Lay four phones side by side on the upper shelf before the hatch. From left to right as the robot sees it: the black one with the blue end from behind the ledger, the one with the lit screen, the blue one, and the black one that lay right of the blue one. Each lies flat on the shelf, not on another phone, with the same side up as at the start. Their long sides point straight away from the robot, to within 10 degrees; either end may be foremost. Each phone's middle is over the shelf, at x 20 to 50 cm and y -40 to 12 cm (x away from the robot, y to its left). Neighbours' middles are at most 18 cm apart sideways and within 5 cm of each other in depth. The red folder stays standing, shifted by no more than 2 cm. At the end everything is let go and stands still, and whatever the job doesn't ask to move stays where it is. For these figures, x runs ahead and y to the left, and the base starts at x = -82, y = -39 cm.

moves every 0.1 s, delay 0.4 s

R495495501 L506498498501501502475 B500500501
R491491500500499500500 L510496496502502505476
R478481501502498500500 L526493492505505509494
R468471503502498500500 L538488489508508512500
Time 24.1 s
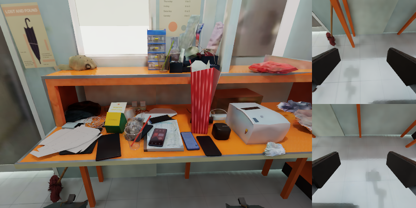C523 R602698377498568573600499503080e609650238 L398694377499567574600500501080e395651237 E500523

R458463504502497501500 L549487485509510514500
R454458506504496501500 L554486483510511517500
R452457505504496501500 L558486482510511517500e518497476
R452457505503497501500 L557485483510510518500e509497481
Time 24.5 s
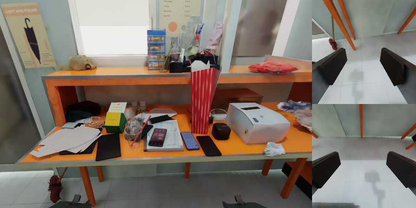C523 R595692377497567574600499506080e605651238 L407690376497562579599511495057e401651233 E500523

R452456505503497501500 L557485483510511518500
R452456505503496501500 L557485483510511517500
R451457505503496502500 L555486483510511517500e494501498
R452456506504496502500 L556486483510511517500e480505510
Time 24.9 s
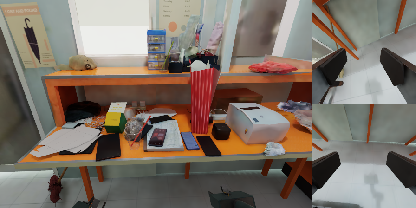C523 R574674379492564576599499512080e594650242 L432682370497547588591538483056e412650223 E500523

R456461505503497501500e490494523 L557483485512512519500
R462466504502497501500e498495525 L558482485512511518500
R476476503502497500500 L557483485511511517500
R487486502 L557483485511511518500e495504526
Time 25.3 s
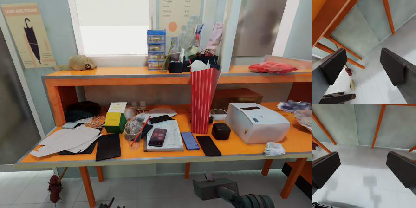C523 R550653381485560579598500519080e582648249 L460674362502530595571567477056e415650220 E500523

R494495501e512500511 L556482485511511518500e497504529
Re521502511 L558481485511512518500
R504501501 L557483485511511517500
R502501500 L557483485511511517500
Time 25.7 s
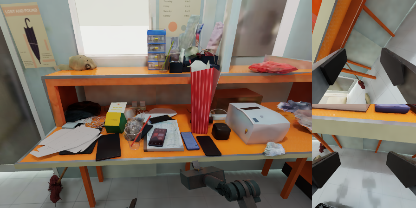C523 R539642382482558580598500522080e580646257 L486666356512516598546587480056e415651227 E500523

L550484487510510516500
R502501500e514501505 L544486489509508513500
Re516501507 L529491492506505509500
L516494495504503505500
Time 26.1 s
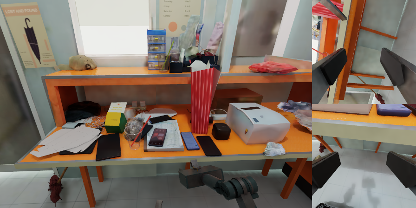C523 R538641382482557580598500522080e583646260 L512659350527505596516598490056e418651235 E500523

L506498498502501502500
L500500500
L498500500
L498500500
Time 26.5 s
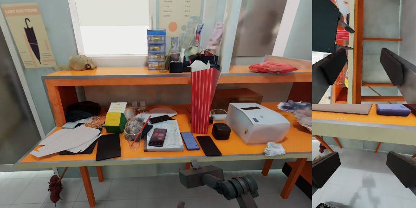C523 R538641382482557580598500522080e585646261 L526654346536500593502600499056e424650239 E500523

L498500500
L498501500
hold
hold
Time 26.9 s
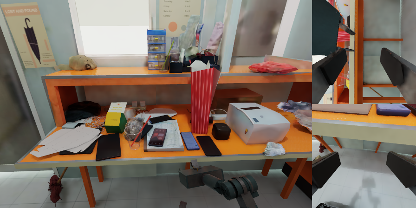C523 R538641382482557580598500522080e586646261 L527654346536500593501600499056e424650240 E500523

R500493500e501494499 L499493500e499493500
R500486500e501487499 L500486500e499486500
R500483499e500484499 L500482500e500484499
R500483500e500484499 L500483500e499484499
R500482500e500483499 L500482500e499483500
R500483500e500483499 L500482500e499483500
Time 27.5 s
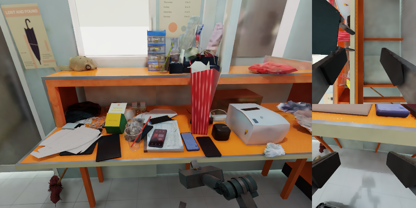C523 R537642383483558580598500521080e584647262 L525655347536500593501600500056e422650241 E500523

R500483500e501483499 L500482500e499483499
R500482500e501483499 L499483500e499483499
R500482500e501483499 L499483500e499483500
R500483500e501483499 L500483500e499482500
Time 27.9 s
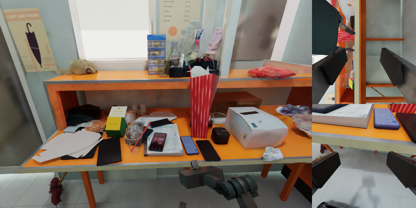C522 R539638387483558580598500520080e586643265 L527651350537500593501600499056e423646246 E500523

R500483500e500483499 L500483500e500482500
R500482500e500483499 L500482501e500483500
R500482500e500483499 L500482501e500483500
R500483500e501483499 L500483500e499483500
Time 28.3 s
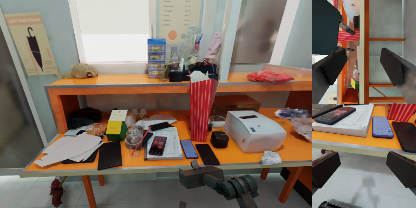C523 R544636383483558580598500521080e590641262 L532649347537500593501600500056e428645242 E500523

R500483500e501483499 L500483499e499482499
R500485500e501485499 L500484500e499484499
R500491500e500492499 L500492500e499492500
R500497500e500498499 L500497500e499498500
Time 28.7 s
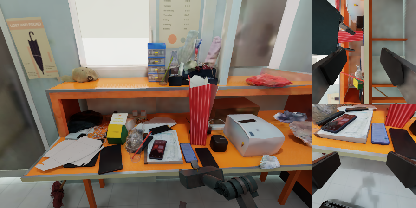C522 R538640384483558580598500521080e585645263 L526652348537500593501600500056e423648242 E500523

Re501500499 Le499500499
Re501500499 Le499500499
Re501500499 Le499500500
hold
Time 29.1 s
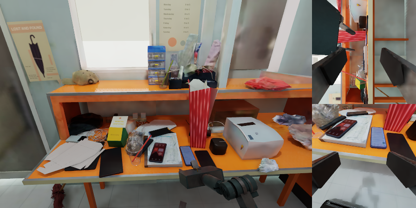C523 R535641384483558580598500521080e582646263 L523654348537500593501600500056e419649242 E500524

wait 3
E500567
E500567
E500522
hold
hold
B503496500
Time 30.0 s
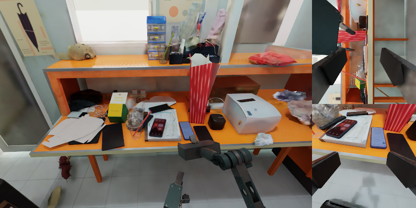C532 R535639383483558580598500521080e582644261 L523652346537500593501600500056e419648241 E500532

B505492500
B508488500
B510485500
B510484500
B510484500
B510484500
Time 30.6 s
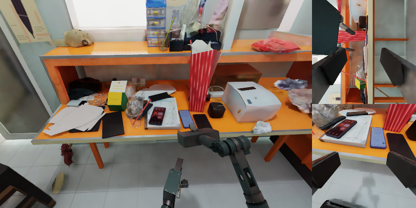C536 R540640383483558580598500521080e587645262 L528652347537500593501600500056e425648242 E500536

B510484500
B510484500
B511484500
B511484500
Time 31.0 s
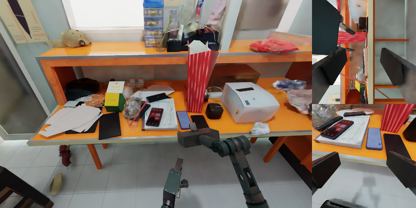C536 R539638383482558580598500522080e587642263 L528650347536500593501600500056e425646241 E500536

B511484500
B510484500
B510484500
B510484500
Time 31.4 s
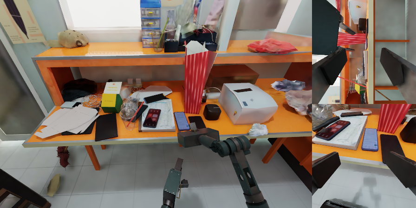C536 R538638381483558580598500521080e585643260 L526651345537500593501600500056e423647240 E500536

B510484500
B510484500
B510485500
B510485500
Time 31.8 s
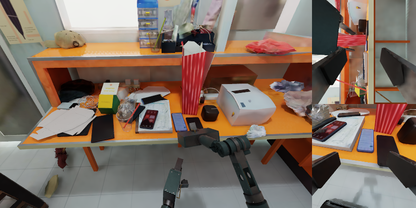C536 R540638380483558580598500521080e587643259 L528651344537500593501600500056e425647239 E500536

B510485500
B510484500
B510484500
B510484500
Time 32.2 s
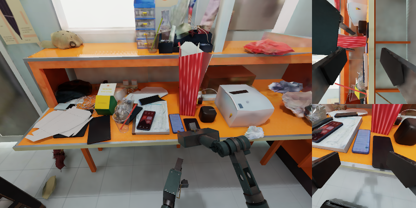C536 R539635381483558580598500521080e587639260 L527647345537500593501600500056e424643239 E500536

B511484500
B511484500
B511484500
B510484500
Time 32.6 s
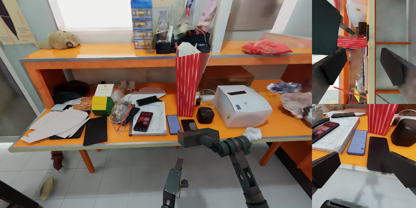C536 R537641384483558580598500520080e583645262 L525653348537500593501600500056e420649243 E500536

B510484500
B510484500
B510484500
B510484500
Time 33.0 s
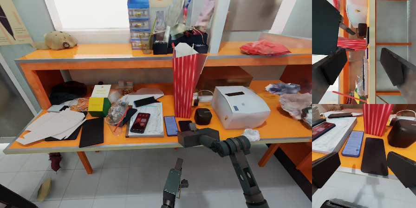C536 R542639380483558580598500520080e588643259 L530651344537500593501600500056e426647240 E500536

B510484500
B510484500
B510484500
B510484500
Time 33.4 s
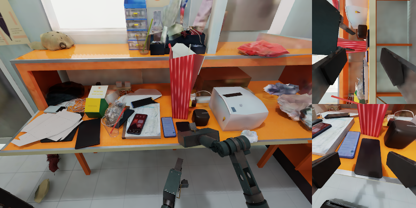C536 R538639382484558580598500520080e584643261 L526651346538500593501600500056e422647242 E500536

B510484500
B511484500
B511484500
B511484500
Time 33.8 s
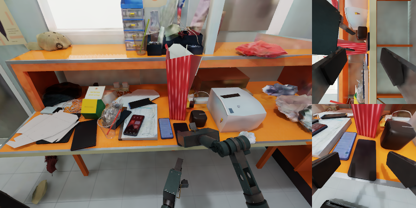C536 R539640381483558580598500521080e586644260 L527652345537500593501600500056e424648239 E500536

B510484500
B510484500
B507489500
B505493500
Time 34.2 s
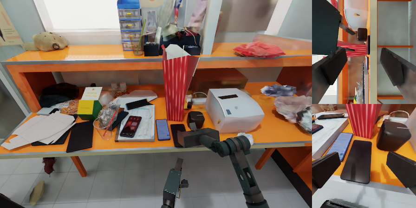C536 R538639381483558580598500521080e584643259 L526651345537500593501600500056e422647239 E500536

hold
hold
hold
hold
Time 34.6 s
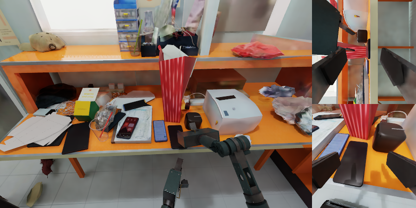C536 R538638381483558580598500521080e585643259 L526650345537500593501600500056e422646240 E500536

R498501504
R496502508
R491504517
R487505525
R486505527e499491523
R486506527501500500500e501491524
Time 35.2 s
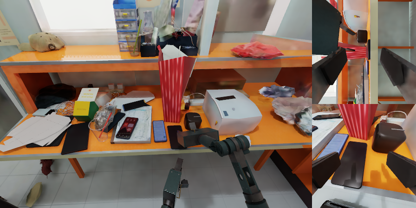C536 R537638382483558580598500521080e584642262 L526650345537500593501600500056e422646239 E500536

R490504520
R494502511
R497500505
hold
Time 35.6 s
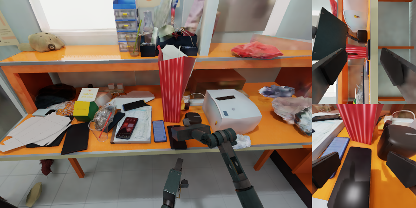C536 R532641392483557580598501521080e582639268 L526650345537500593501600500056e422646239 E500536

hold
hold
R499502501500500500460
R498505502500500500460
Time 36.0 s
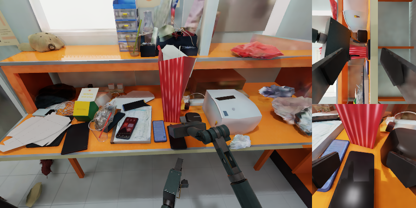C536 R530642397483557580598500521080e581638271 L526650345537500593501600500056e422646239 E500536

R496510504500500500467
R494514505500500500480
R494516505500500500493e506498505
R493516506e507498507
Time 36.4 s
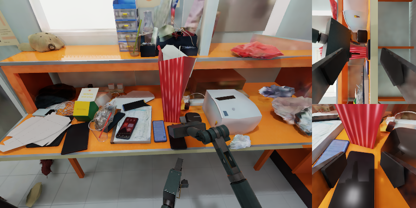C536 R529643397483557580598500521051e581638272 L526650345537500593501600500056e422646239 E500536

R496511505
R498506502
R499506501
R499507500
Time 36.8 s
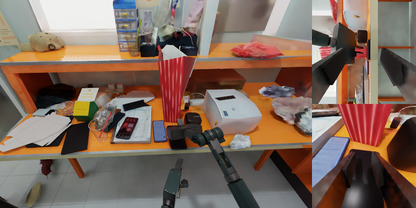C536 R526650400483557581598500520025e582637272 L526650345537500593501600500056e422646239 E500536

R500506500
R500505500e508499504
R500504500e508499504
R501503500
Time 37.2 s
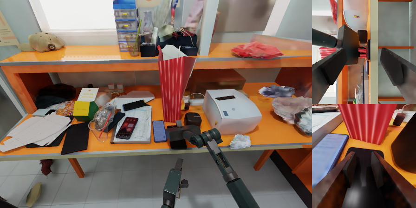C536 R526652401483556581598500521025e583637273 L526650345537500593501600500056e422646239 E500536

hold
hold
hold
hold
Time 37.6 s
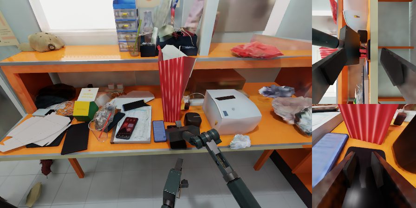C536 R526653401483556581598500521025e584637273 L526650345537500593501600500056e422646239 E500536

R500501496
R500501493
R501500486
R502500481
R502501478
R502501477
R503501478 Le502499494
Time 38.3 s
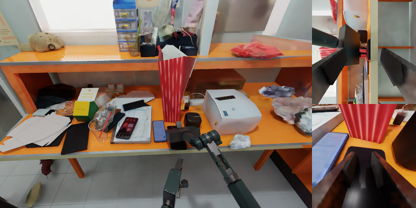C536 R526653398483556581598500520025e585638271 L526650345537500593501600500056e422646239 E500536

R503501479 Le503499493
R501501484
R500501490
R500496495
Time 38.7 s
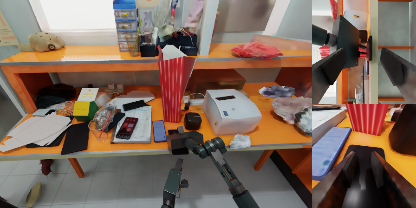C536 R527653390483555581598500520025e587641265 L526650345537500593500600500056e422646239 E500536

R500491499
R502487500
R503484500
R510472501498492499540
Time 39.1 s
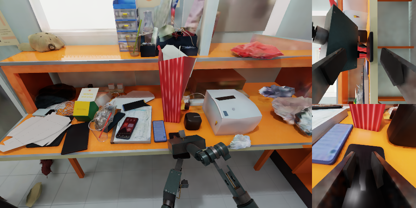C536 R528653384483556581598500520025e588643261 L526651345537500593500600500056e423646238 E500536

R517461501496483498540
R535456505496476496533
R547457507495469495515
R549462509495472495500e568461544 L498499502
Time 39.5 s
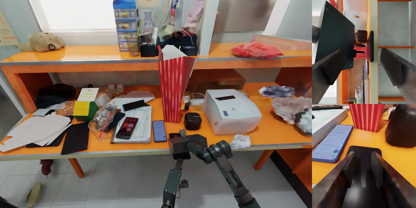C536 R528649382481558579597500524036e591641264 L526651345537500593500600500056e423646238 E500536

R546468509496477495500e551461536 L495498504500501501500
R532479507498484497500 L494498504
R518486505498491499500 L494498504
R507494501499496499500 L497499503
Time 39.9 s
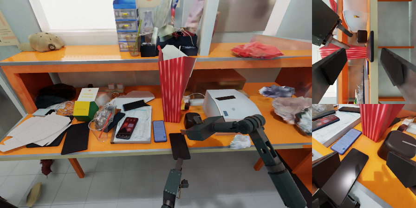C536 R542632382454566560579500561080e614633280 L526650345537500593500600500056e423646238 E500536

R501497501
hold
hold
hold
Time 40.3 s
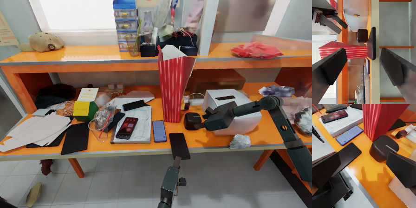C536 R553624384445570545564500577080e626622290 L524650346538501593500600499056e421646238 E500536

L500503502500500500471
L500507504500500500471
L501512512500500500492
L503516518
L506509523
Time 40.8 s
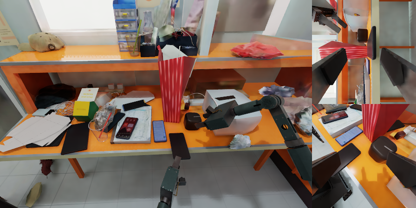C536 R553624384445570545564500577080e627622290 L524650347538500593500600500046e421646239 E500536

L509502526
L507499519
L505498512
L503499506500500500472
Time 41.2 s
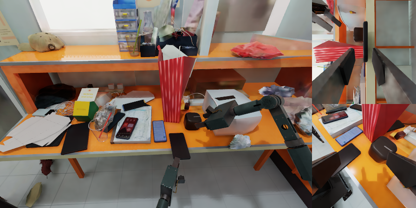C536 R553624384445570546564500577080e627622290 L525656353538501593499600499028e422646245 E500536

L501499502500500500472
L500500500500500500492
L500499500500500500491
L500499500500500500491
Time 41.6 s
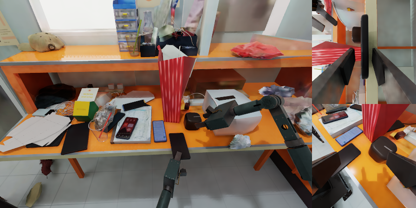C536 R553624384445570546564500577080e627622290 L527656360538501593500600499009e425644251 E500536

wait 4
L499493500
L498486500
L496471502
L495458503
L488448505e498501491
L481443508e496501496
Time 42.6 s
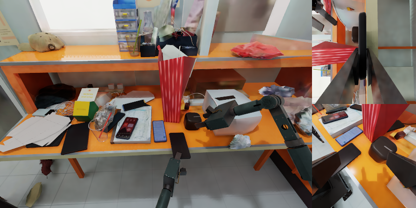C536 R553624384445570546564500577080e627622290 L527654360538501592500600499009e425644250 E500536

R495501502500502500500 L477444509
R489502505501504500500 L473445511
R474505509502507501500 L472445512e490501517
R463507513502511502500 L472445512e481500533
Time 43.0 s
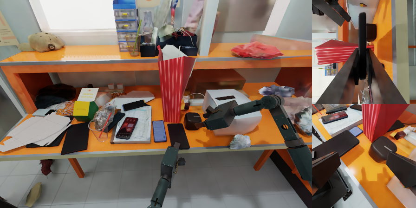C536 R553624384445570546564500577080e626622290 L523636362538502593499600499009e426645246 E500536

R453509515503513503500 L473443511
R447510517504515503500 L472443512
R444510516504515503500 L471444514e483491545
R443510516504515503500 L471445515e479487552
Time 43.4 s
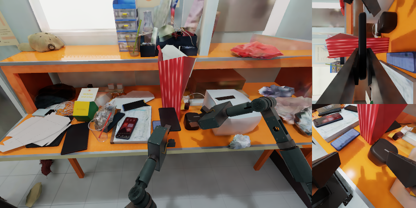C536 R546626388450569553572498570080e620624291 L511613367537502593500600498009e424645248 E500536

R445513517503515503500 L467450522
R444513517503515503500 L464455528
R456519515503513503500 L461462533e468478546
R466524513502511503500 L460467537e459475545
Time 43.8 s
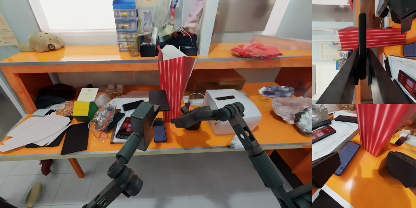C536 R522630398465562570588497547080e596627290 L497587373538502593500600498009e417641267 E500536

R483521510501508501500 L458469539502500501491
R490514505501504501500e498494506 L458470539
R497507502e508495510 L457474541501501500491
L457477542e457470524
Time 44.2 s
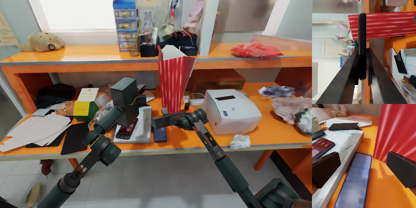C536 R506637405477558578596499529080e577626289 L484573385539502592500600498009e407634284 E500536

L455484544
L457490545501501501491
Re509495509 L457496546
Re511494511 L456498547
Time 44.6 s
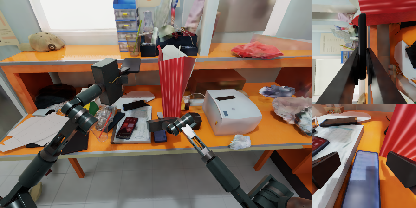C536 R502643407481557580597500523080e574624290 L467563403541501591501600499009e391623297 E500536

R501499501 L462500542500500501491
L466499536e474471508
L476498525
Re509494509 L486498515
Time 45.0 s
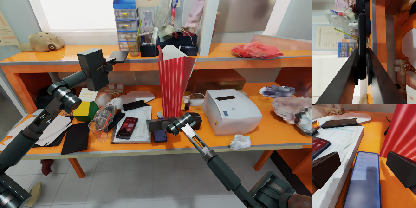C536 R502643407481557580597501523080e575624291 L448560423542501591501600499009e375612303 E500536

Re508494508 L495499506
R501499501
hold
hold
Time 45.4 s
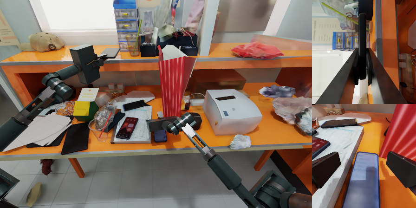C536 R501643407481557580597501523080e576623292 L436560437542501591500600499009e366602306 E500536

hold
hold
hold
hold
R500503502500500500460 L500501506
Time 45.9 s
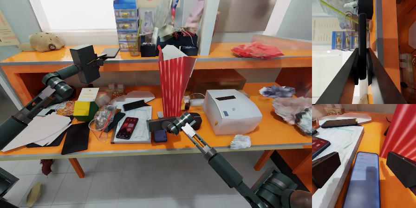C536 R502643407481557580597500523080e578622293 L436560437542501591500600499009e366601306 E500536

R500507504500500500460 L500503512
R499514507500500500467 L499510520
R498519511500500500480 L500516527
R498515508499500500493e500493507 L500516517
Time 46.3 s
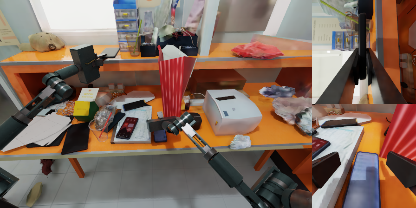C536 R502644407481557580597500523057e578622294 L436560438542500591500600499009e367601307 E500536

R499510504e502493507 L500514504
R499507503 L501510500
R500508501 L500507500
R500506500 L500504500
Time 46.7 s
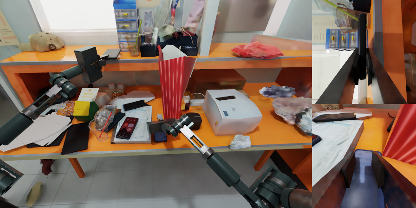C536 R501651411481558580597501523026e577621294 L435566446542501591500600499009e369599309 E500536

R500505500 L500503500
R500503500
R500502499e505496505
R500502499e505496505 L500500500500501500531
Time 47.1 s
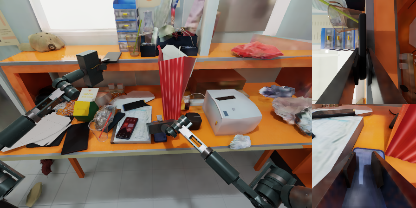C536 R501653412481557580597501523025e578620296 L435569446542501591500600499009e370601308 E500536

L500499500500501500531
L499500501500500500515
hold
hold
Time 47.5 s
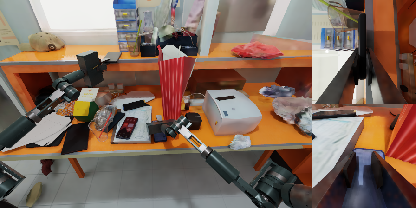C536 R501653412481556580597500523025e578619296 L436570446543500590500600500017e370601308 E500536

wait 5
R500500496
R500501492
R501501485 L500499493500500500516
R501500478 L500499486500500500516
R501501475 L502500471
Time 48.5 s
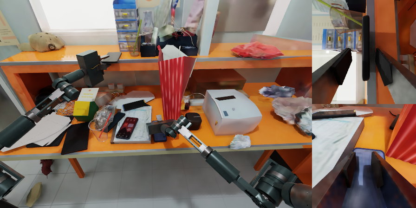C536 R501653412481556580597500523025e579620296 L436569446543500590500600500039e369601308 E500536

R501502474 L503501458
R501501474 L520503454500499500500
R501501474 L536502454
R501502474 L547502458500499499500
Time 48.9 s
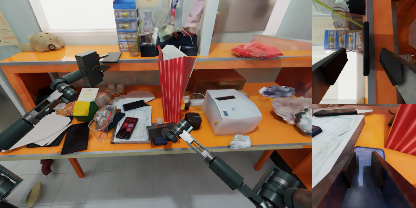C536 R501653403481556580597500523025e582624293 L436568439543500590499600500055e369606304 E500536

R501502473 L551502464
R501501474 L554502465499499498500e545521493
R501501475 L554502466
R500501482 L555501466500499500500
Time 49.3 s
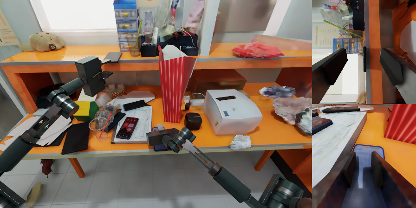C536 R502653392481556581597500523025e586629287 L448569420540500592498600501055e377618297 E500536

R500501489 L554501465
R500497495 L551508462500499499500
R500492498 L546515460
R502487500 L535528458499499499500e511515477
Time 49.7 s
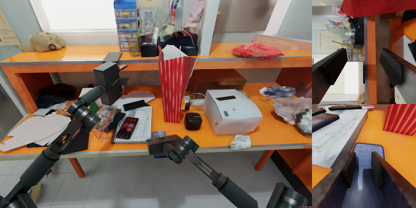C536 R502653384481556581597500523025e588632283 L468570407538500592499600500055e394627294 E500536

R503484500 L524537457e497518472
R512471502499492499540 L517542457500499500500
R521460503497484497540 L513545457499498500500
R539458509496477496533 L511547457499498500500
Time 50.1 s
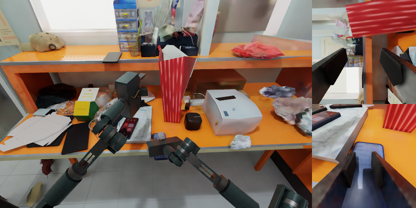C536 R502652381481557580597500523025e589632282 L488574391536499593499600501055e412634284 E500536

R551459511494470496515 L511547457499498500500
R554464514495473495500 L511548458
R549469514496477495500 L511548458
R533479509497485497500 L509552464e494507449
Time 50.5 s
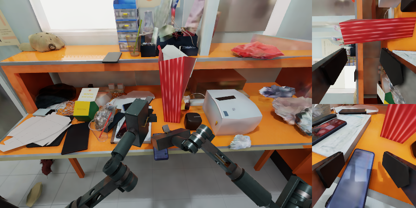C536 R509638380463563569588500547076e604626290 L495593370532498595501600502055e411643265 E500536

R520486507499492499500 L508555470e495504451
R508494502500496499500 L503561479
R502499501 L501562487
L500555493e493500487
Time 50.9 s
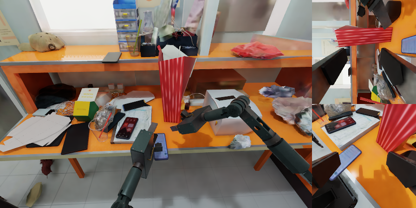C536 R527626384447569549568500573080e625613299 L499611355531499595500600501055e408647248 E500536

L500549496e499499488
L499535498
L499519499
L500508499
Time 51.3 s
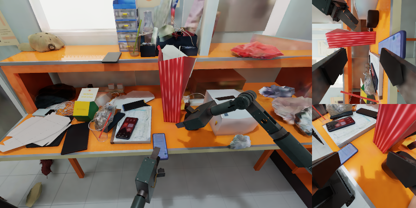C536 R531624385446570546564500577080e628610300 L501636346531499595500600501055e404649237 E500536

L500502500e504499493
Le504499493
hold
hold
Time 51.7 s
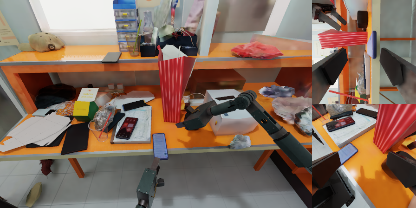C536 R531624385446570546564500577080e628610300 L501650345531500595500600500055e403648235 E500536

hold
hold
hold
L500503502500500500472
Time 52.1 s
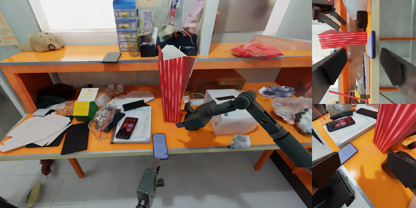C536 R531624385446570546564500577080e628610300 L501650345531500595499600500055e404648234 E500536

L500507505500500500472
L502511513500500500492
L503514519e509499511
L505508523e512499512
L507503526
L506499520
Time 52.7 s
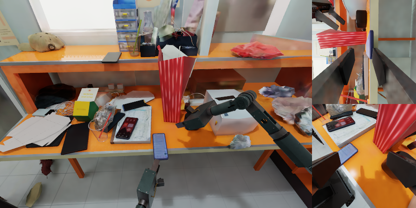C536 R531624385446570546564500577080e628610300 L501652347531500595500600500029e404648235 E500536

L504499512
L502499506500500500472
L500499502500500500472
L500500500500500500491
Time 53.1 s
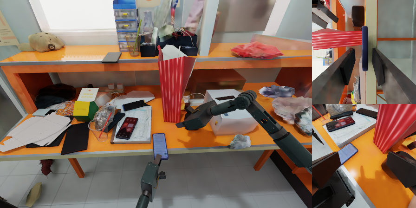C536 R531624385446570546564500577080e628610300 L503655358531500595500600500028e409648242 E500536

L500500500500500500491
L500499500500500500491
hold
hold
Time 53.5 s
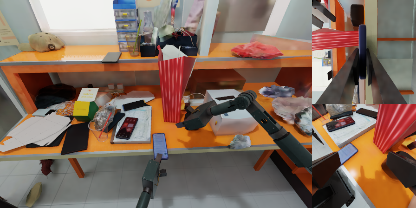C536 R531624385446570546564500577080e628610301 L504656359531501595500600499009e410648243 E500536

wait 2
R497506503497502498500 L499493500
R494512506494505495500 L498487501
R489523510490510491500 L496471502
R486533514487514488500 L495458502
R487524511490510491500 L493448505
R491514507494506494500 L491442508e510499497
R495506503497503497500 L488440511e507499508
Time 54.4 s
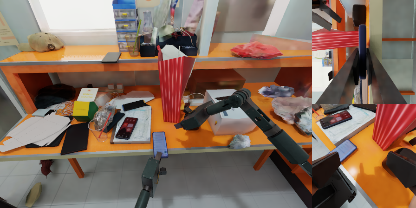C536 R530631388457579543571501570080e621608304 L503650359532501595499600499009e411648241 E500536

R497501500 L490439512
L489439513
L489439513501501499491e498497537
L489440513501503500491e490495550
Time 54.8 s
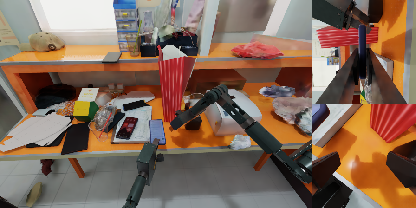C536 R526639391470587539579500562080e609605310 L499626363531502595499600499009e415647240 E500536

L490437513502504501491
L487438516502503499491
L484441519501503499492
L478445525501503500491e479476564
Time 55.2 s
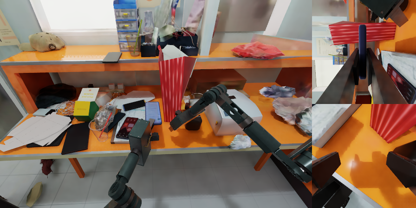C536 R526639391470587539579500561080e608604310 L494601369533502594499600498009e417645252 E500536

L475449529502503500491e469471565
L471453535502502501491
L469458539501502500491
L469469545502502500491
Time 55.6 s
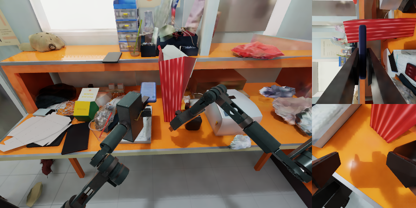C536 R526639391470587539579500561080e608604310 L488578377539502592500600498009e413639273 E500536

L471480550502502501491e460469532
L474492548e463472525
L478498544500501501491
L486500530
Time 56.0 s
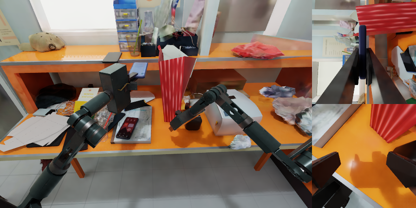C536 R526639391470587539579500561080e608604310 L477563391542501591501600499009e402628292 E500536

L490498518
L497498507
hold
hold
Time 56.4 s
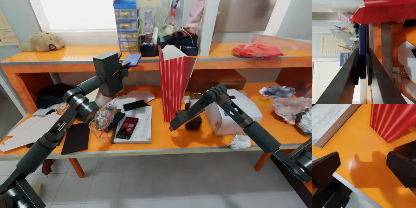C536 R526639391470587539579500561080e608604310 L468561411545501589500600499009e390618302 E500536

hold
B503504501
B505508502
B508513503
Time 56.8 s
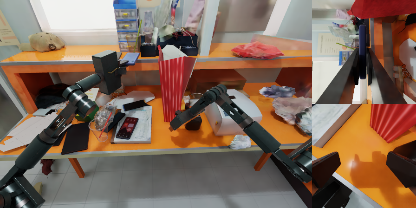C536 R526639391470587539579500561080e608604310 L466561414544501590500600499009e388616303 E500536

B509515504
B510516504
B510516504
B510517505
B510517505
B510517504
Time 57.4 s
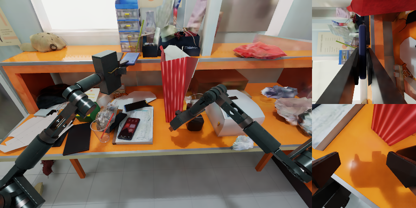C537 R529641390470587539579500562080e612606309 L470562412544501590500600499009e391618302 E500536

B510517504
B510516504
B510516505
B510516505
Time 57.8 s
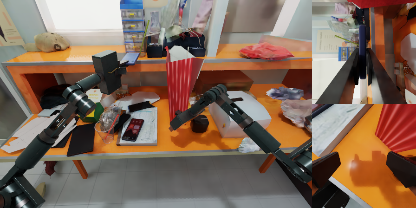C536 R528636390470587538578500563080e611602310 L468558411543501590500600499009e391614299 E500536

B510516505
B510517505
B510517504
B510517504
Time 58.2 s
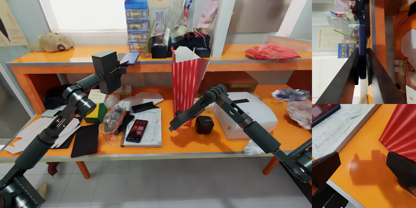C536 R523640393469587538578500563080e607605313 L463561414543501590500600499009e387617302 E500536

B510516504
B510516504
B510516504
B510516505
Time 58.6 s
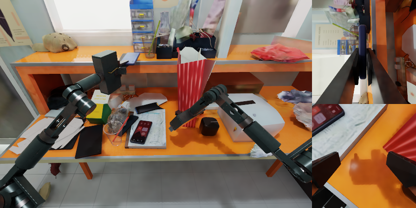C536 R524640393470587539579500561080e606606311 L464562415545501590500600499009e386618305 E500536

B510516505
B510517505
B510517505
B510517504
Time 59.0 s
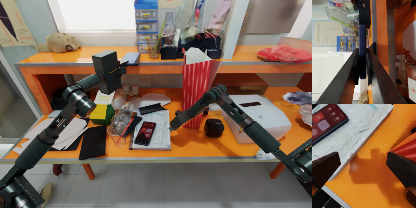C536 R525641391470587538579500562080e607606310 L465563413544501590500600499009e387619302 E500536

B510516504
B510516504
B510516504
B510516505
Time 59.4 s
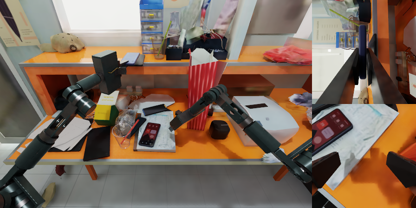C536 R524640393470587538578500562080e607606313 L464562415544501590500600499009e387618303 E500536

B510517505
B510517505
B510517504
B510516504
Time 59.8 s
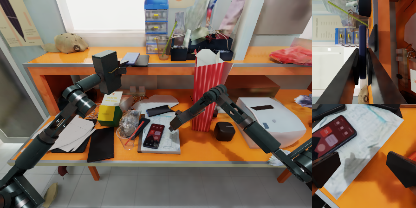C536 R526640393470587538579500562080e609605313 L467561415544501590500600499009e389617304 E500536

B510516505
B510516505
B509516504
B510516504
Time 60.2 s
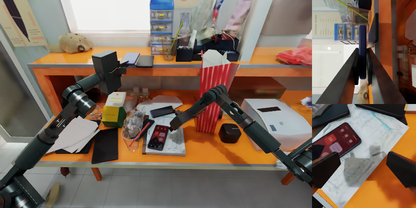C536 R524638394470587539579500562080e606603313 L464559417544501590500600499009e386615306 E500536

B510516505
B510517505
B510517505
B510517504
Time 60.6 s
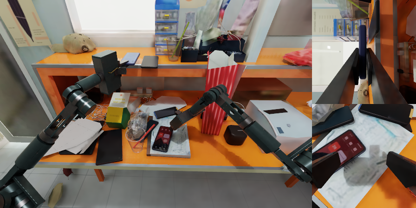C536 R523643391470587539579500561080e605608310 L463564414545501589500600499009e385620303 E500536

B510516504
B510516504
B510516505
B507512503
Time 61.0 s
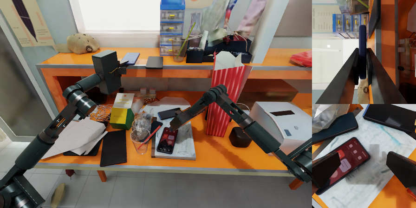C536 R523639388471587539579500561080e605604306 L464560411545501589500600499009e384616301 E500536

B505508502
hold
hold
hold
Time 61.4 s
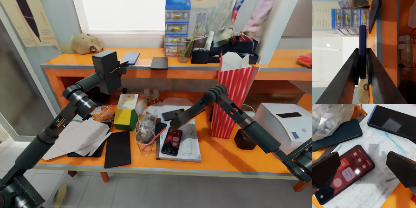C536 R525641391470587538579500562080e607606310 L465562413544501590500600499009e387618302 E500536

hold
hold
R501502504500500500460 L504501504
R501504507500500500460 L507502507
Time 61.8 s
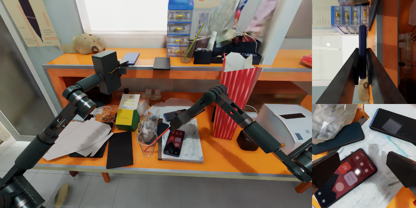C536 R523641393470587538578500562080e606607313 L463563415544501590499600499009e386619304 E500536

R501508514500500500460 L515504513
R500511521500500500460 L521506518
R500515520500500500474 L522510518500500499491
R500518517500500500494 L520514517
R501515508 L511514509
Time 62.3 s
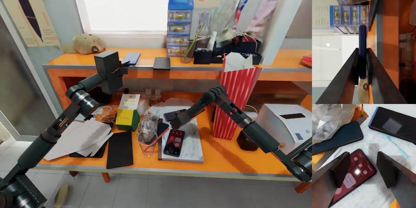C536 R524643395470587538578500562035e605606313 L466563417544501590499600499009e388618304 E500536

R500510501 L502512501
R500506500 L500509500
R500504499 L500507500
L500504500
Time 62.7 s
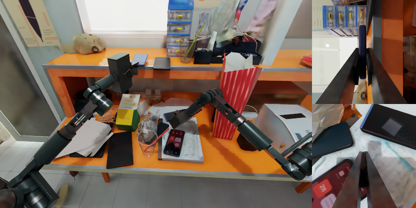C536 R524650404470587538579500562000e602606313 L475569425544500590500600500009e397618306 E500536

L500503500
L500502500500500499531
L500500500500500499531
L500500500500500500515e495497502
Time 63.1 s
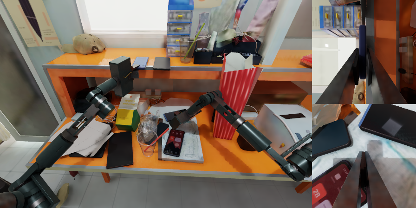C536 R524651403470587538579500562000e602606313 L474572425544501590500600499009e397620304 E500536

Le495497502
hold
hold
hold
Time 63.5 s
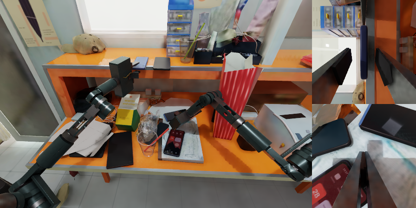C536 R524652403470587538579500562000e602607313 L475572425544500590500600500039e397620304 E500536

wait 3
R499499498
R499499495
R497500488 L499500494500500500516
R496500483 L499500487500500500516
R495500481 L499500472
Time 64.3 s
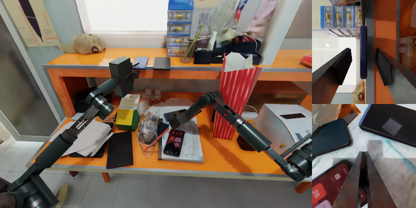C536 R523652403470587539578500562000e602607313 L474572425544500590501600500039e396620304 E500536

R495501480 L499500459
R495500480 L512499451
R495500480 L524500447
R495500481 L535499449500502499500
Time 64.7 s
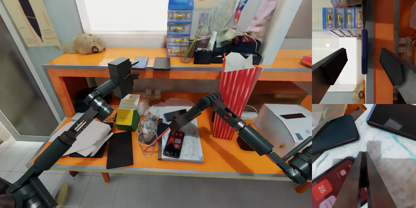C536 R522651397470587539579499562000e604609311 L474571418543500590500600500055e397623301 E500536

R496500482 L540499453e518507492
R497500487 L541498454500502500500e518503495
R498500492 L542498454500503501500
R499494497 L542497454
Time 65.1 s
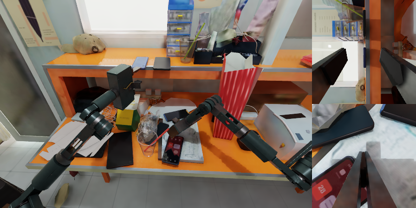C536 R520651389470587539578499562000e606612309 L480571399543500590500600501055e400630294 E500536

R500488501 L542497454500503499500
R501485502 L541499454500503499500e526501490
R502485501 L541501454e526500491
R511477497501499501500 L539512455500502500500
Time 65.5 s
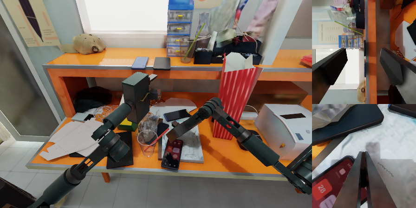C536 R519652384470587539578500562000e607613308 L498571379545500589499600501055e410632290 E500536

R520469493501497502500 L535523458501505499500
R514481497 L519520476497501499500
R526490489504494504540e532500478 L510531483496499500500
R543491476506488507540e558511465 L514544477
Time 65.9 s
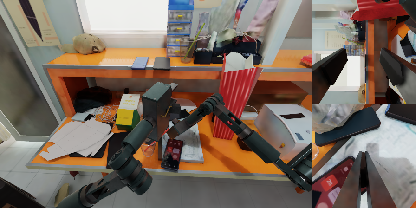C536 R520646383469587538578500563000e608611309 L515570360548498588500600502055e423634282 E500536

R555497475506487507540 L510561480497500501500
R556499475506487506540 L504562485e471510476
R555500474506488506525 L497563489e467509482
R554500473506488507500 L494562491
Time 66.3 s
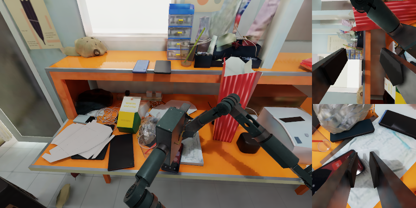C536 R540639376458582539570502571040e631612299 L532586346550497587501600502055e438642248 E500536

R550500476505489506500 L486560492
R545502479504490504500 L480558492
R531501486502494503500 L472555492
R519502492501497502500 L467551491e458501488
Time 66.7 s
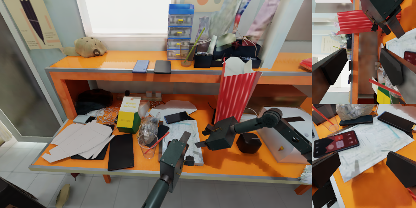C536 R561637365440572536552501585080e657611280 L532613341550498586502600501055e427646236 E500536

R508501496 L469544492e464498488
R502501499 L471540493
L480527496
L489515498
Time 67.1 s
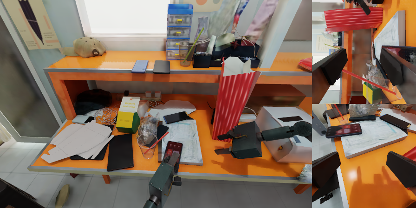C536 R574637359433567532543500590080e670606267 L522633337550499586502600500055e414648232 E500536

L495506499e499497491
Le504498489
hold
hold
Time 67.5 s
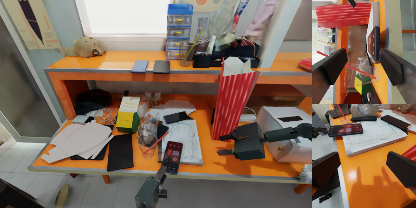C536 R575637358432566532542500591080e672605266 L512649335550500587500600500055e401648230 E500536

hold
hold
hold
L502504501500500500469
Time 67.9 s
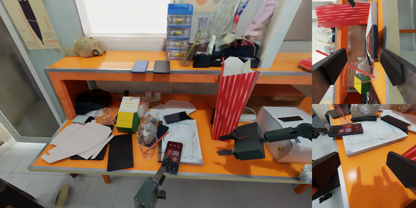C536 R575637358432566532542500591080e672605266 L511650335550500586500600500055e401648228 E500536

L503507502500500500469
L508511507500500500491
L512515512e514501509
L513508518e519501509
L513502523
L510499517
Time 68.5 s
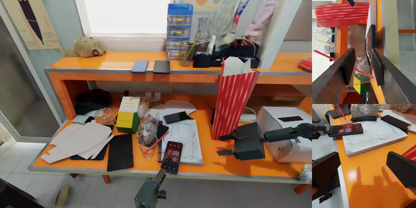C536 R575637358432566532542500591080e672605266 L512652336550500587501600500026e402648230 E500536

L506498511
L502500505500500500474
L500499501500500500474
L500499500500500500490
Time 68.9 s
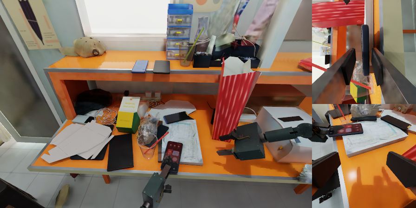C536 R575637358432566532542500591080e672605266 L518654344550499587501600500025e409649235 E500536

L500500500500500500490
L500500500500500500490
hold
hold
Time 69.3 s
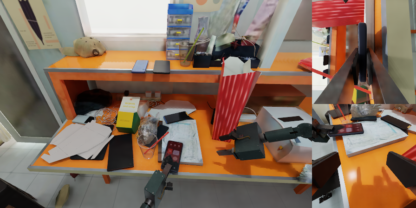C536 R575637358432566532542500591080e672605266 L519655345550500586501600500010e410649237 E500536

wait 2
L501493501
L502486501
L506471502
L511459503
L522452505
L531450508e549490493
L533447512e545489506
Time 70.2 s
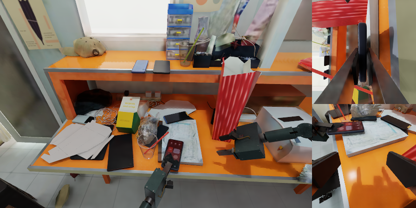C536 R575637358432566532542500591080e672605266 L520651345550501586500600499010e413648235 E500536

L532445514
R495499503 L525444519
R489498507 L519443524e504495569
R476496514 L515441527e500489577
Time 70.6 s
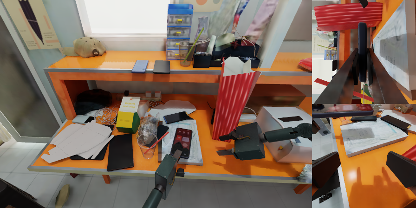C536 R575637358432566532542500591080e671605266 L530631348550501586500600499010e430645230 E500536

R465496520e473513531 L512439528
R455493527502513501500 L508439529502499500490
R451492531503526502500 L504440529502498500490
R452494532504527504500 L493442529503498500490
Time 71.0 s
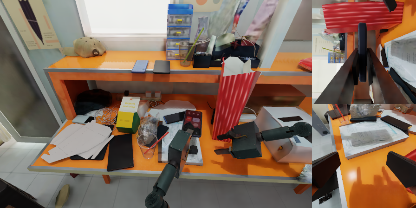C536 R571637360433567532543500590080e668607269 L540609357550502587501600497010e438641250 E500536

R455497538504528504500 L482444530502497500490
R463501543503529504500 L469452529501496500490e488475539
R467502548504529504500 L461457527502497500490
R473506550503528504500 L452470528501497500490
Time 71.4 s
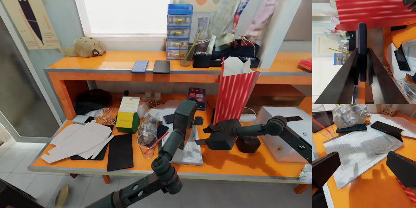C536 R554636373443565551566498575080e653616280 L542585370548501588500600498010e439631280 E500536

R476507550503526504500 L447479528501496500490
R479508551501513502500 L444489527501496500490e456492521
R480508551 L443496526500496500490e449493518
R492507549 L441499526501496501490
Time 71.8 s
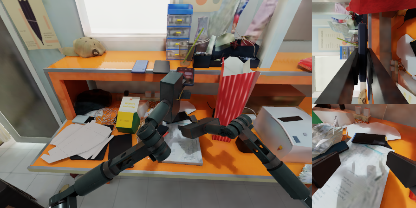C536 R540638397474558577595499532080e621626289 L525565384544500590501600499010e431622296 E500536

R495508543 L442498525501497501490
R497505529 L442501526500496501490
R499502517e488492507 L441501526500496500490
R499500508e492497502 L442503527500496500490
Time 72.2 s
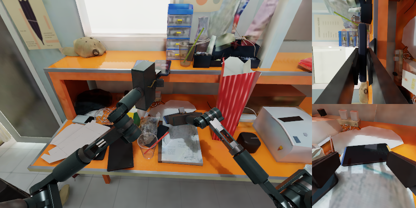C536 R534642417483557580598500521080e601624296 L504563394539500592501600499010e416620301 E500536

L442503527501496500490
L449504524500497501490
L454504522500497501490e466491498
L469501514
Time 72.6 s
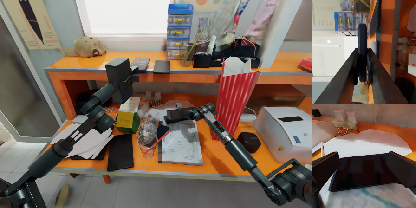C536 R533644428483557580598500521080e595618301 L479564405535501594501600499010e399620301 E500536

L481501508
L492500504
L498500501
hold
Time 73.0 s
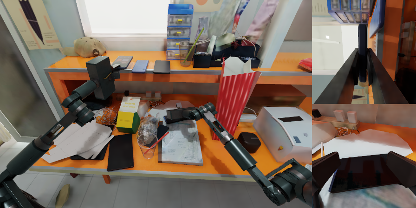C536 R533644429483557580598500521080e595618301 L457566415530501595500600499010e385617300 E500536

hold
hold
hold
R499501505 L500501506
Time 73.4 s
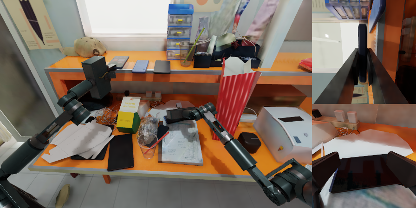C536 R533644429483557580598500521080e594617302 L455566416531500595500600499010e382617300 E500536

R499503510499499500500 L501503511
R497506519496496499500 L502509519
R496509528495494499500 L502515526
R496511529496495499500 L501515515
R497515526495495499500 L500513503
R498512514496496499500 L500509500
R500510503498498499500 L499508500
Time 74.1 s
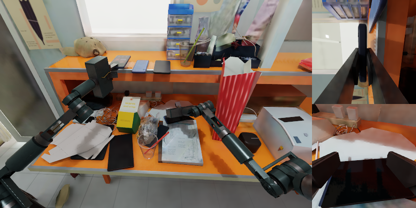C536 R532648437479561576596500526080e591610307 L456570424531500595500600500010e384617300 E500536

R498507500 L500505500
R500505500 L500503500
R500502500 L500501500500500500530
L500500500500500500530
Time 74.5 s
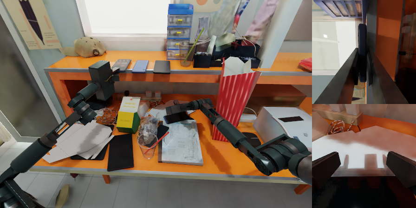C536 R531652444476565572595500532080e586599314 L456574425531500595500600500010e385618300 E500536

L500500500500500500514
hold
hold
hold
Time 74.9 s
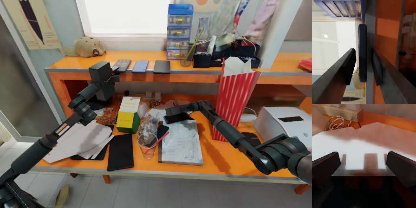C536 R531655443476565572595499532080e586599314 L456575425531500595500600500032e386619299 E500536

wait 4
R501500497497500499500 L499500493500500500516
R502500493494500499500 L498500486500500500516
R505499488491500498500 L499500470
R508499484489500496500 L501500456
R509498482489500495500 L519500451500502500500
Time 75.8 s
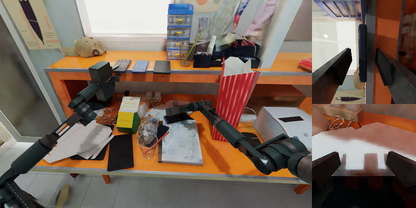C536 R531655443476566571595499532080e586598314 L456574424531499595500600500045e385619298 E500536

R510497480488500494500 L536500450
R510496480490500494500 L547499455499504499500
R510497480493500495500 L553499459499506499500e524507499
R510499480493500497500 L553498460500506500500e527506499
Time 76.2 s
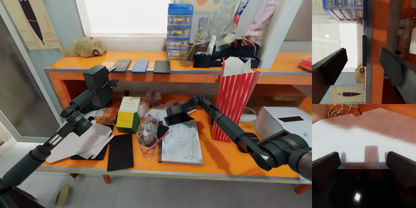C536 R533655437479577560595501533080e586596315 L457574410531499595500600500055e384624293 E500536

R511500479493500498500 L553497461500506500500
R512500479493503497500 L554497461500506499500
R513501478492506497500 L554497460500506499500
R512500478494510499500 L553498460500506500500e542508488
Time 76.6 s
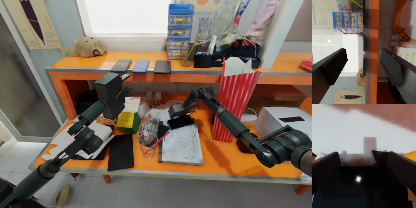C536 R537654428486586548594497533080e587594316 L477574391536500593500600500055e394629290 E500536

R512500478497514499500 L553498461500506500500e543507486
R511501477498515499500 L553500460500506499500
R510501476499515500500 L552502459500506500500
R508501475499516500500 L546517460499505500500
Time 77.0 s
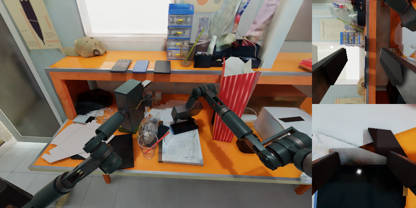C536 R543654417492592538597498524080e591598315 L503572371545499589501600501055e411633287 E500536

R506501475499516500500 L540530461499505499500
R504501475499515500500 L526550468497503499500
R503501474498515500500 L514561475
R501500474498515501500 L506566482e473512464
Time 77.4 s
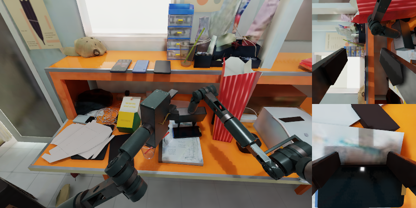C536 R548654406502593536600498499080e594605311 L525574354553498585500600502055e427637273 E500536

R500501475498515501500 L501567487e470510472
R497501474498515501500 L496567490
R495500473498516501500 L494568490
R494501474499516501500 L492567489
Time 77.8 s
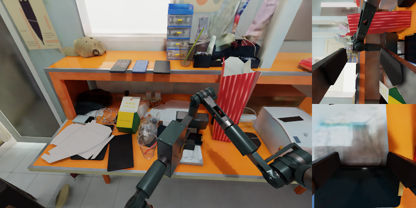C536 R551654396510594533598497478080e594609308 L533593344555498584502600501055e434644245 E500536

R493501475499515501500 L491566488
R491501475498515502500 L491558488e476502495
R489501475498515502500 L491550489e479501500
R488500476499515502500 L493534493
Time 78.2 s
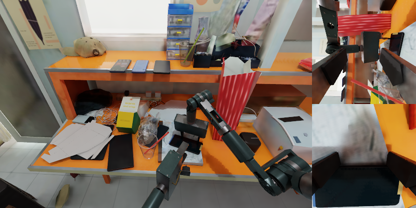C536 R550655385517595527589497454080e591613305 L531621339555498584502600501055e423647234 E500536

R487500477499515502500 L496520496
R486501479499514502500 L498508499
R485501481499513502500 Le505499489
R489500487499509501500e496498500 Le508498485
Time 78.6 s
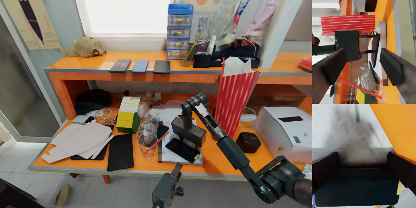C536 R546655374520596520576498435080e586616301 L528645334555500584501600499055e413648232 E500536

R493500492499505501500e502496504
R499497498
R500496500
R501491501
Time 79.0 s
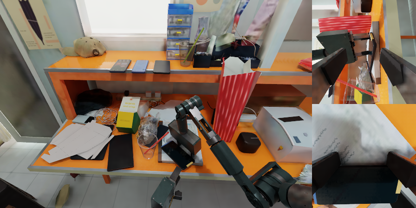C536 R541656365521597514560499420080e580618298 L527649333555500584500600500055e412649232 E500536

R502486502 Le505498491
R513477503501496500500e516492511 Le505498490
R523469503501493500500e526492514
R541473502502487499500
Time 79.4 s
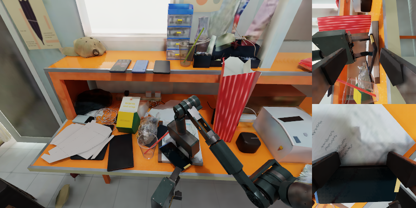C536 R540655363521597513558498418080e581617299 L527649333555500584501600500055e413648230 E500536

R553480498503481499500
R560484496503481498500
R560487494502481498500
R560487494502481499500
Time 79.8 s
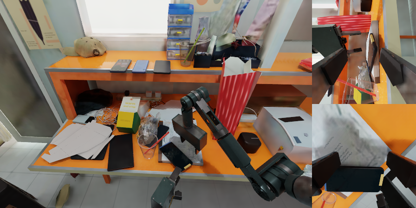C536 R547644364519597515565499424080e589615303 L527649334555500584501600500055e414648228 E500536

R560487494502481499500e558502483
R554489495502484499500e551500482 Le503499494
R547490495502486499500 Le503499494
R533493496502490499500
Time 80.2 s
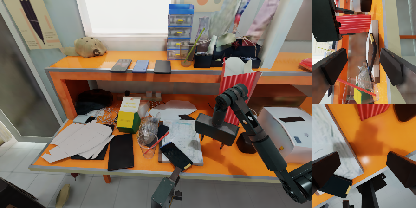C536 R571637362514596524586500448080e613617301 L527649333555500584500600500055e414648228 E500536

R521496498501495499500
R509498499
R503499500
hold
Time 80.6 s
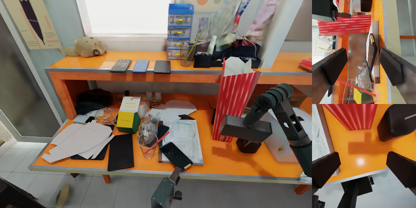C536 R594632360508595530596501472080e635617295 L527649333555500584501600500055e415648227 E500536

hold
hold
L500504501500499500469
L500508502500498500469
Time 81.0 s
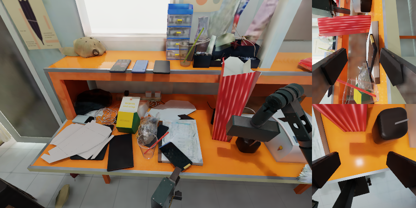C536 R596632360508595530597500474080e638616293 L527649333555500584500600500055e415648227 E500536

L503513509500496501491
L504517515500494500500
L508510520501494500500
L511502524501494501500
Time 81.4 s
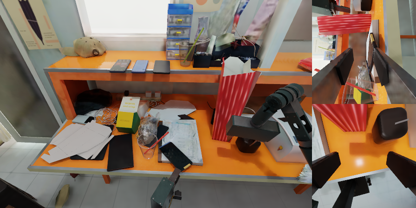C536 R596632360508595530597500474080e638616293 L527650334553500585501600500030e416648227 E500536

L509498518500495500500
L505499511
L502500505500499500474
L501499502500499500474
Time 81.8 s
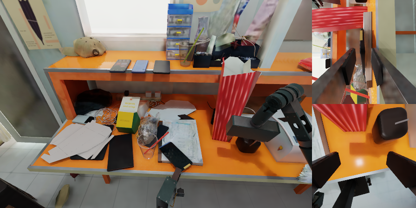C536 R596632360508595530597500474080e638616293 L529656341546500589500600500025e422647232 E500536

L500499500500500500491e498500504
L500499500500500500491e497500505
L501499500500500500491
hold
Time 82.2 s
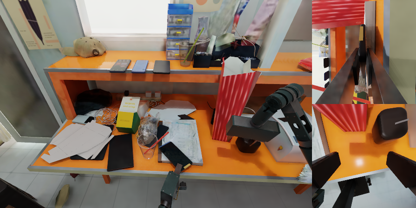C536 R596632360508595530597500474080e638616293 L531655345543500590501600500009e427647235 E500536

hold
hold
hold
L500493500
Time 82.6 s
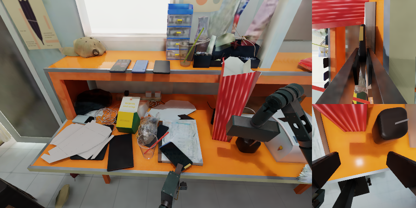C536 R596632360508595530597500474080e638616293 L531655345543500590501600499009e427647236 E500536

L501487501
L503471503
L506458504
L509448508e520494494
L511443511e523493502
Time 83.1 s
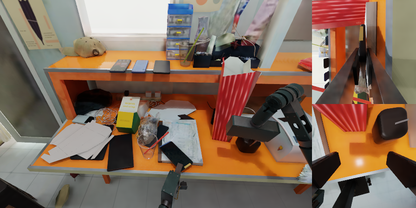C536 R596632360508595530597500474080e638616293 L531654345543500590500600499009e428646235 E500536

L513439515
L512441519
L512442522
L513441525
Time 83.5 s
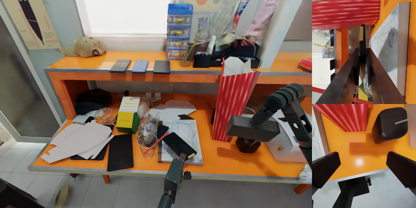C536 R596632360508595530597500474080e638616293 L535632349543501590500600499009e435644235 E500536

L512440526
L511440526
L506439527502502500491
L500440528502504500492
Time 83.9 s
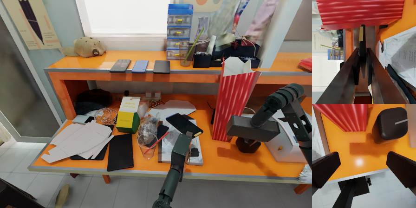C536 R596632360508595530597500474080e638616293 L540609358542502591501600498009e439640255 E500536

L487444529502506500492
L476448528502508500491
L464457528501509499491e459480541
L456464527500509499491e446479542
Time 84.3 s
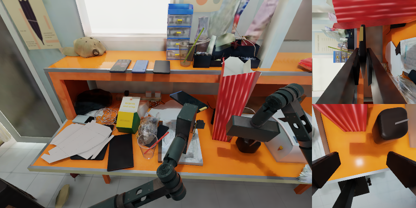C536 R596632360508595530597500474080e638616293 L542588369545502590500600498009e439631280 E500536

L448475527501508501491
L444483526502508500491
L442493525501508500491
L441498524500508501491
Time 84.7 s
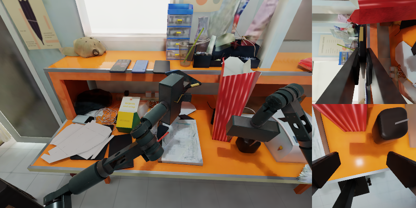C536 R596632360508595530597500474080e638616293 L531569380556501583501600498009e427622296 E500536

L440500524500507501491
L439499523501507501491
L440501522500508501491
L438501522501508501491
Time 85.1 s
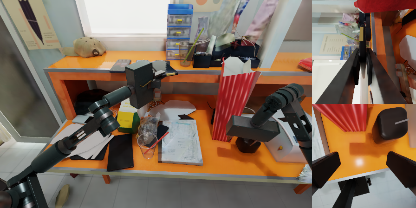C536 R596632360508595530597500474080e638616293 L505563392569500572501600499009e393612305 E500536

L437501521501507501491
L437503520500507502491
L436503519500507502491
L433509518499510502491e482472487
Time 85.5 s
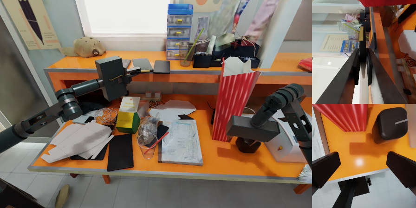C536 R596632360508595530597500474080e638616293 L483563399577499563502600499009e364595305 E500536

L432511518499510503491
R500503500 L436505520499508501492
R500503500 L447500517500506500491e505503505
L455501515500504500491e508509507
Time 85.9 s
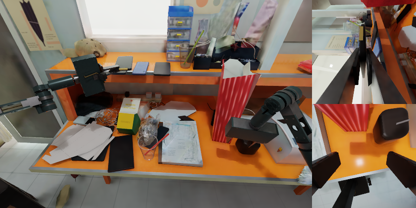C536 R591635360508595530597500475080e635619293 L451567407586498551502600500009e341570300 E500536

L468500511
L482500507
L492499503
L498498502e502507501
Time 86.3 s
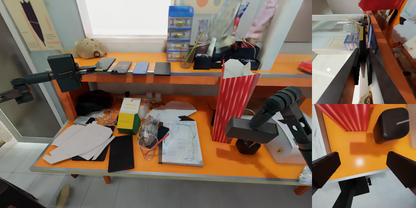C536 R591635360507595530597500475080e635619293 L429569413591500542500600500009e340567299 E500536

Le502507500
hold
hold
hold
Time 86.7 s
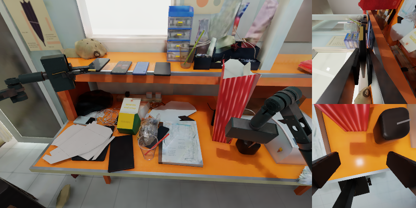C536 R591635360507595530597500475080e635619293 L421569416591500542500600500009e342568300 E500536

hold
hold
hold
hold
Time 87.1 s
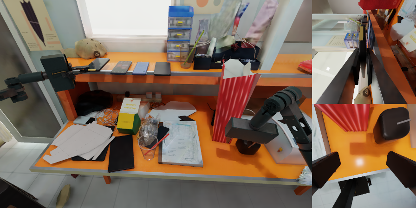C536 R591635360507595530597500475080e635619293 L421570416591500542501600499009e342570301 E500536

L500502505
L501504511
L503509520
L504515527e535514525
L504515517e526519516
L501512505
L500509501
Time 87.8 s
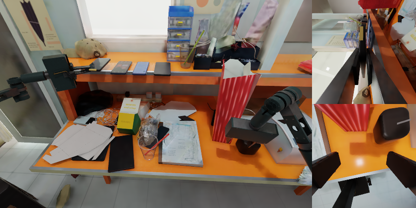C536 R591635360507595530597500475080e635619293 L422572420591500542501600500009e346571304 E500536

L500507500
L500504500
L500502500e504508500
L500501500500500500531e504508500
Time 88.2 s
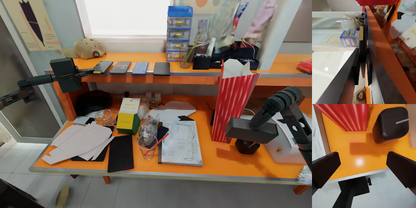C536 R591635360507595530597500475080e635619293 L423577425591500542501600500009e353576309 E500536

L500499500500500499531
L500500500500500500515
hold
hold
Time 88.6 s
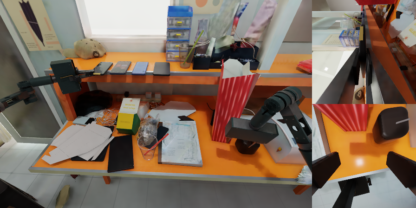C536 R591635360507595530597500475080e635619293 L422578425591500542500600500017e354578309 E500536

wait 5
L499499495500500500540
L497499489500500500540
L493500476500500500517
L490501465
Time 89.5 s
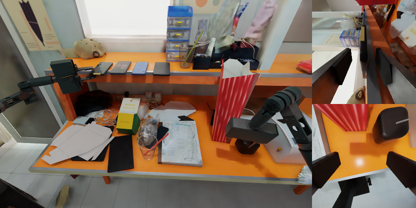C536 R591635360507595530597500475080e635619293 L422578425591499542501600500039e354579308 E500536

L488502461
L488502461
L492502473
L495502484
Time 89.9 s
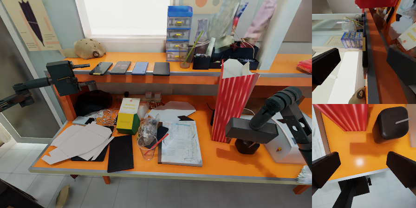C536 R591635360507595530597500475080e635619293 L421578417591499542501600501079e347581302 E500536

L498501493
hold
hold
hold
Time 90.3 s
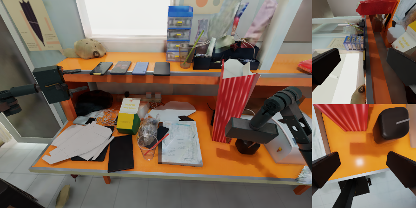C536 R591635360507595530597500475080e635619293 L417578403591499542501600501079e335583289 E500536

hold
hold
hold
hold
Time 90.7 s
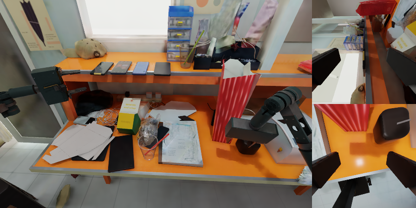C536 R591635360507595530597500475080e635619293 L417578403591499542501600501079e335583288 E500536

hold
hold
hold
hold
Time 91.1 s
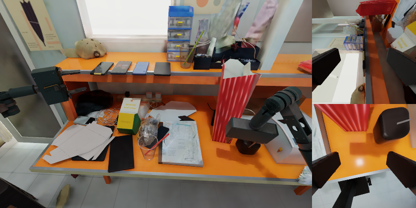C536 R591635360507595530597500475080e635619293 L417578403591499542501600501079e335583288 E500536

hold
hold
hold
hold
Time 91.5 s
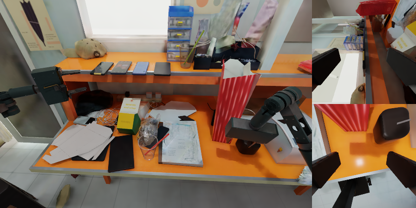C536 R591635360507595530597500475080e635619293 L417578403591499542501600501079e335583288 E500536

done
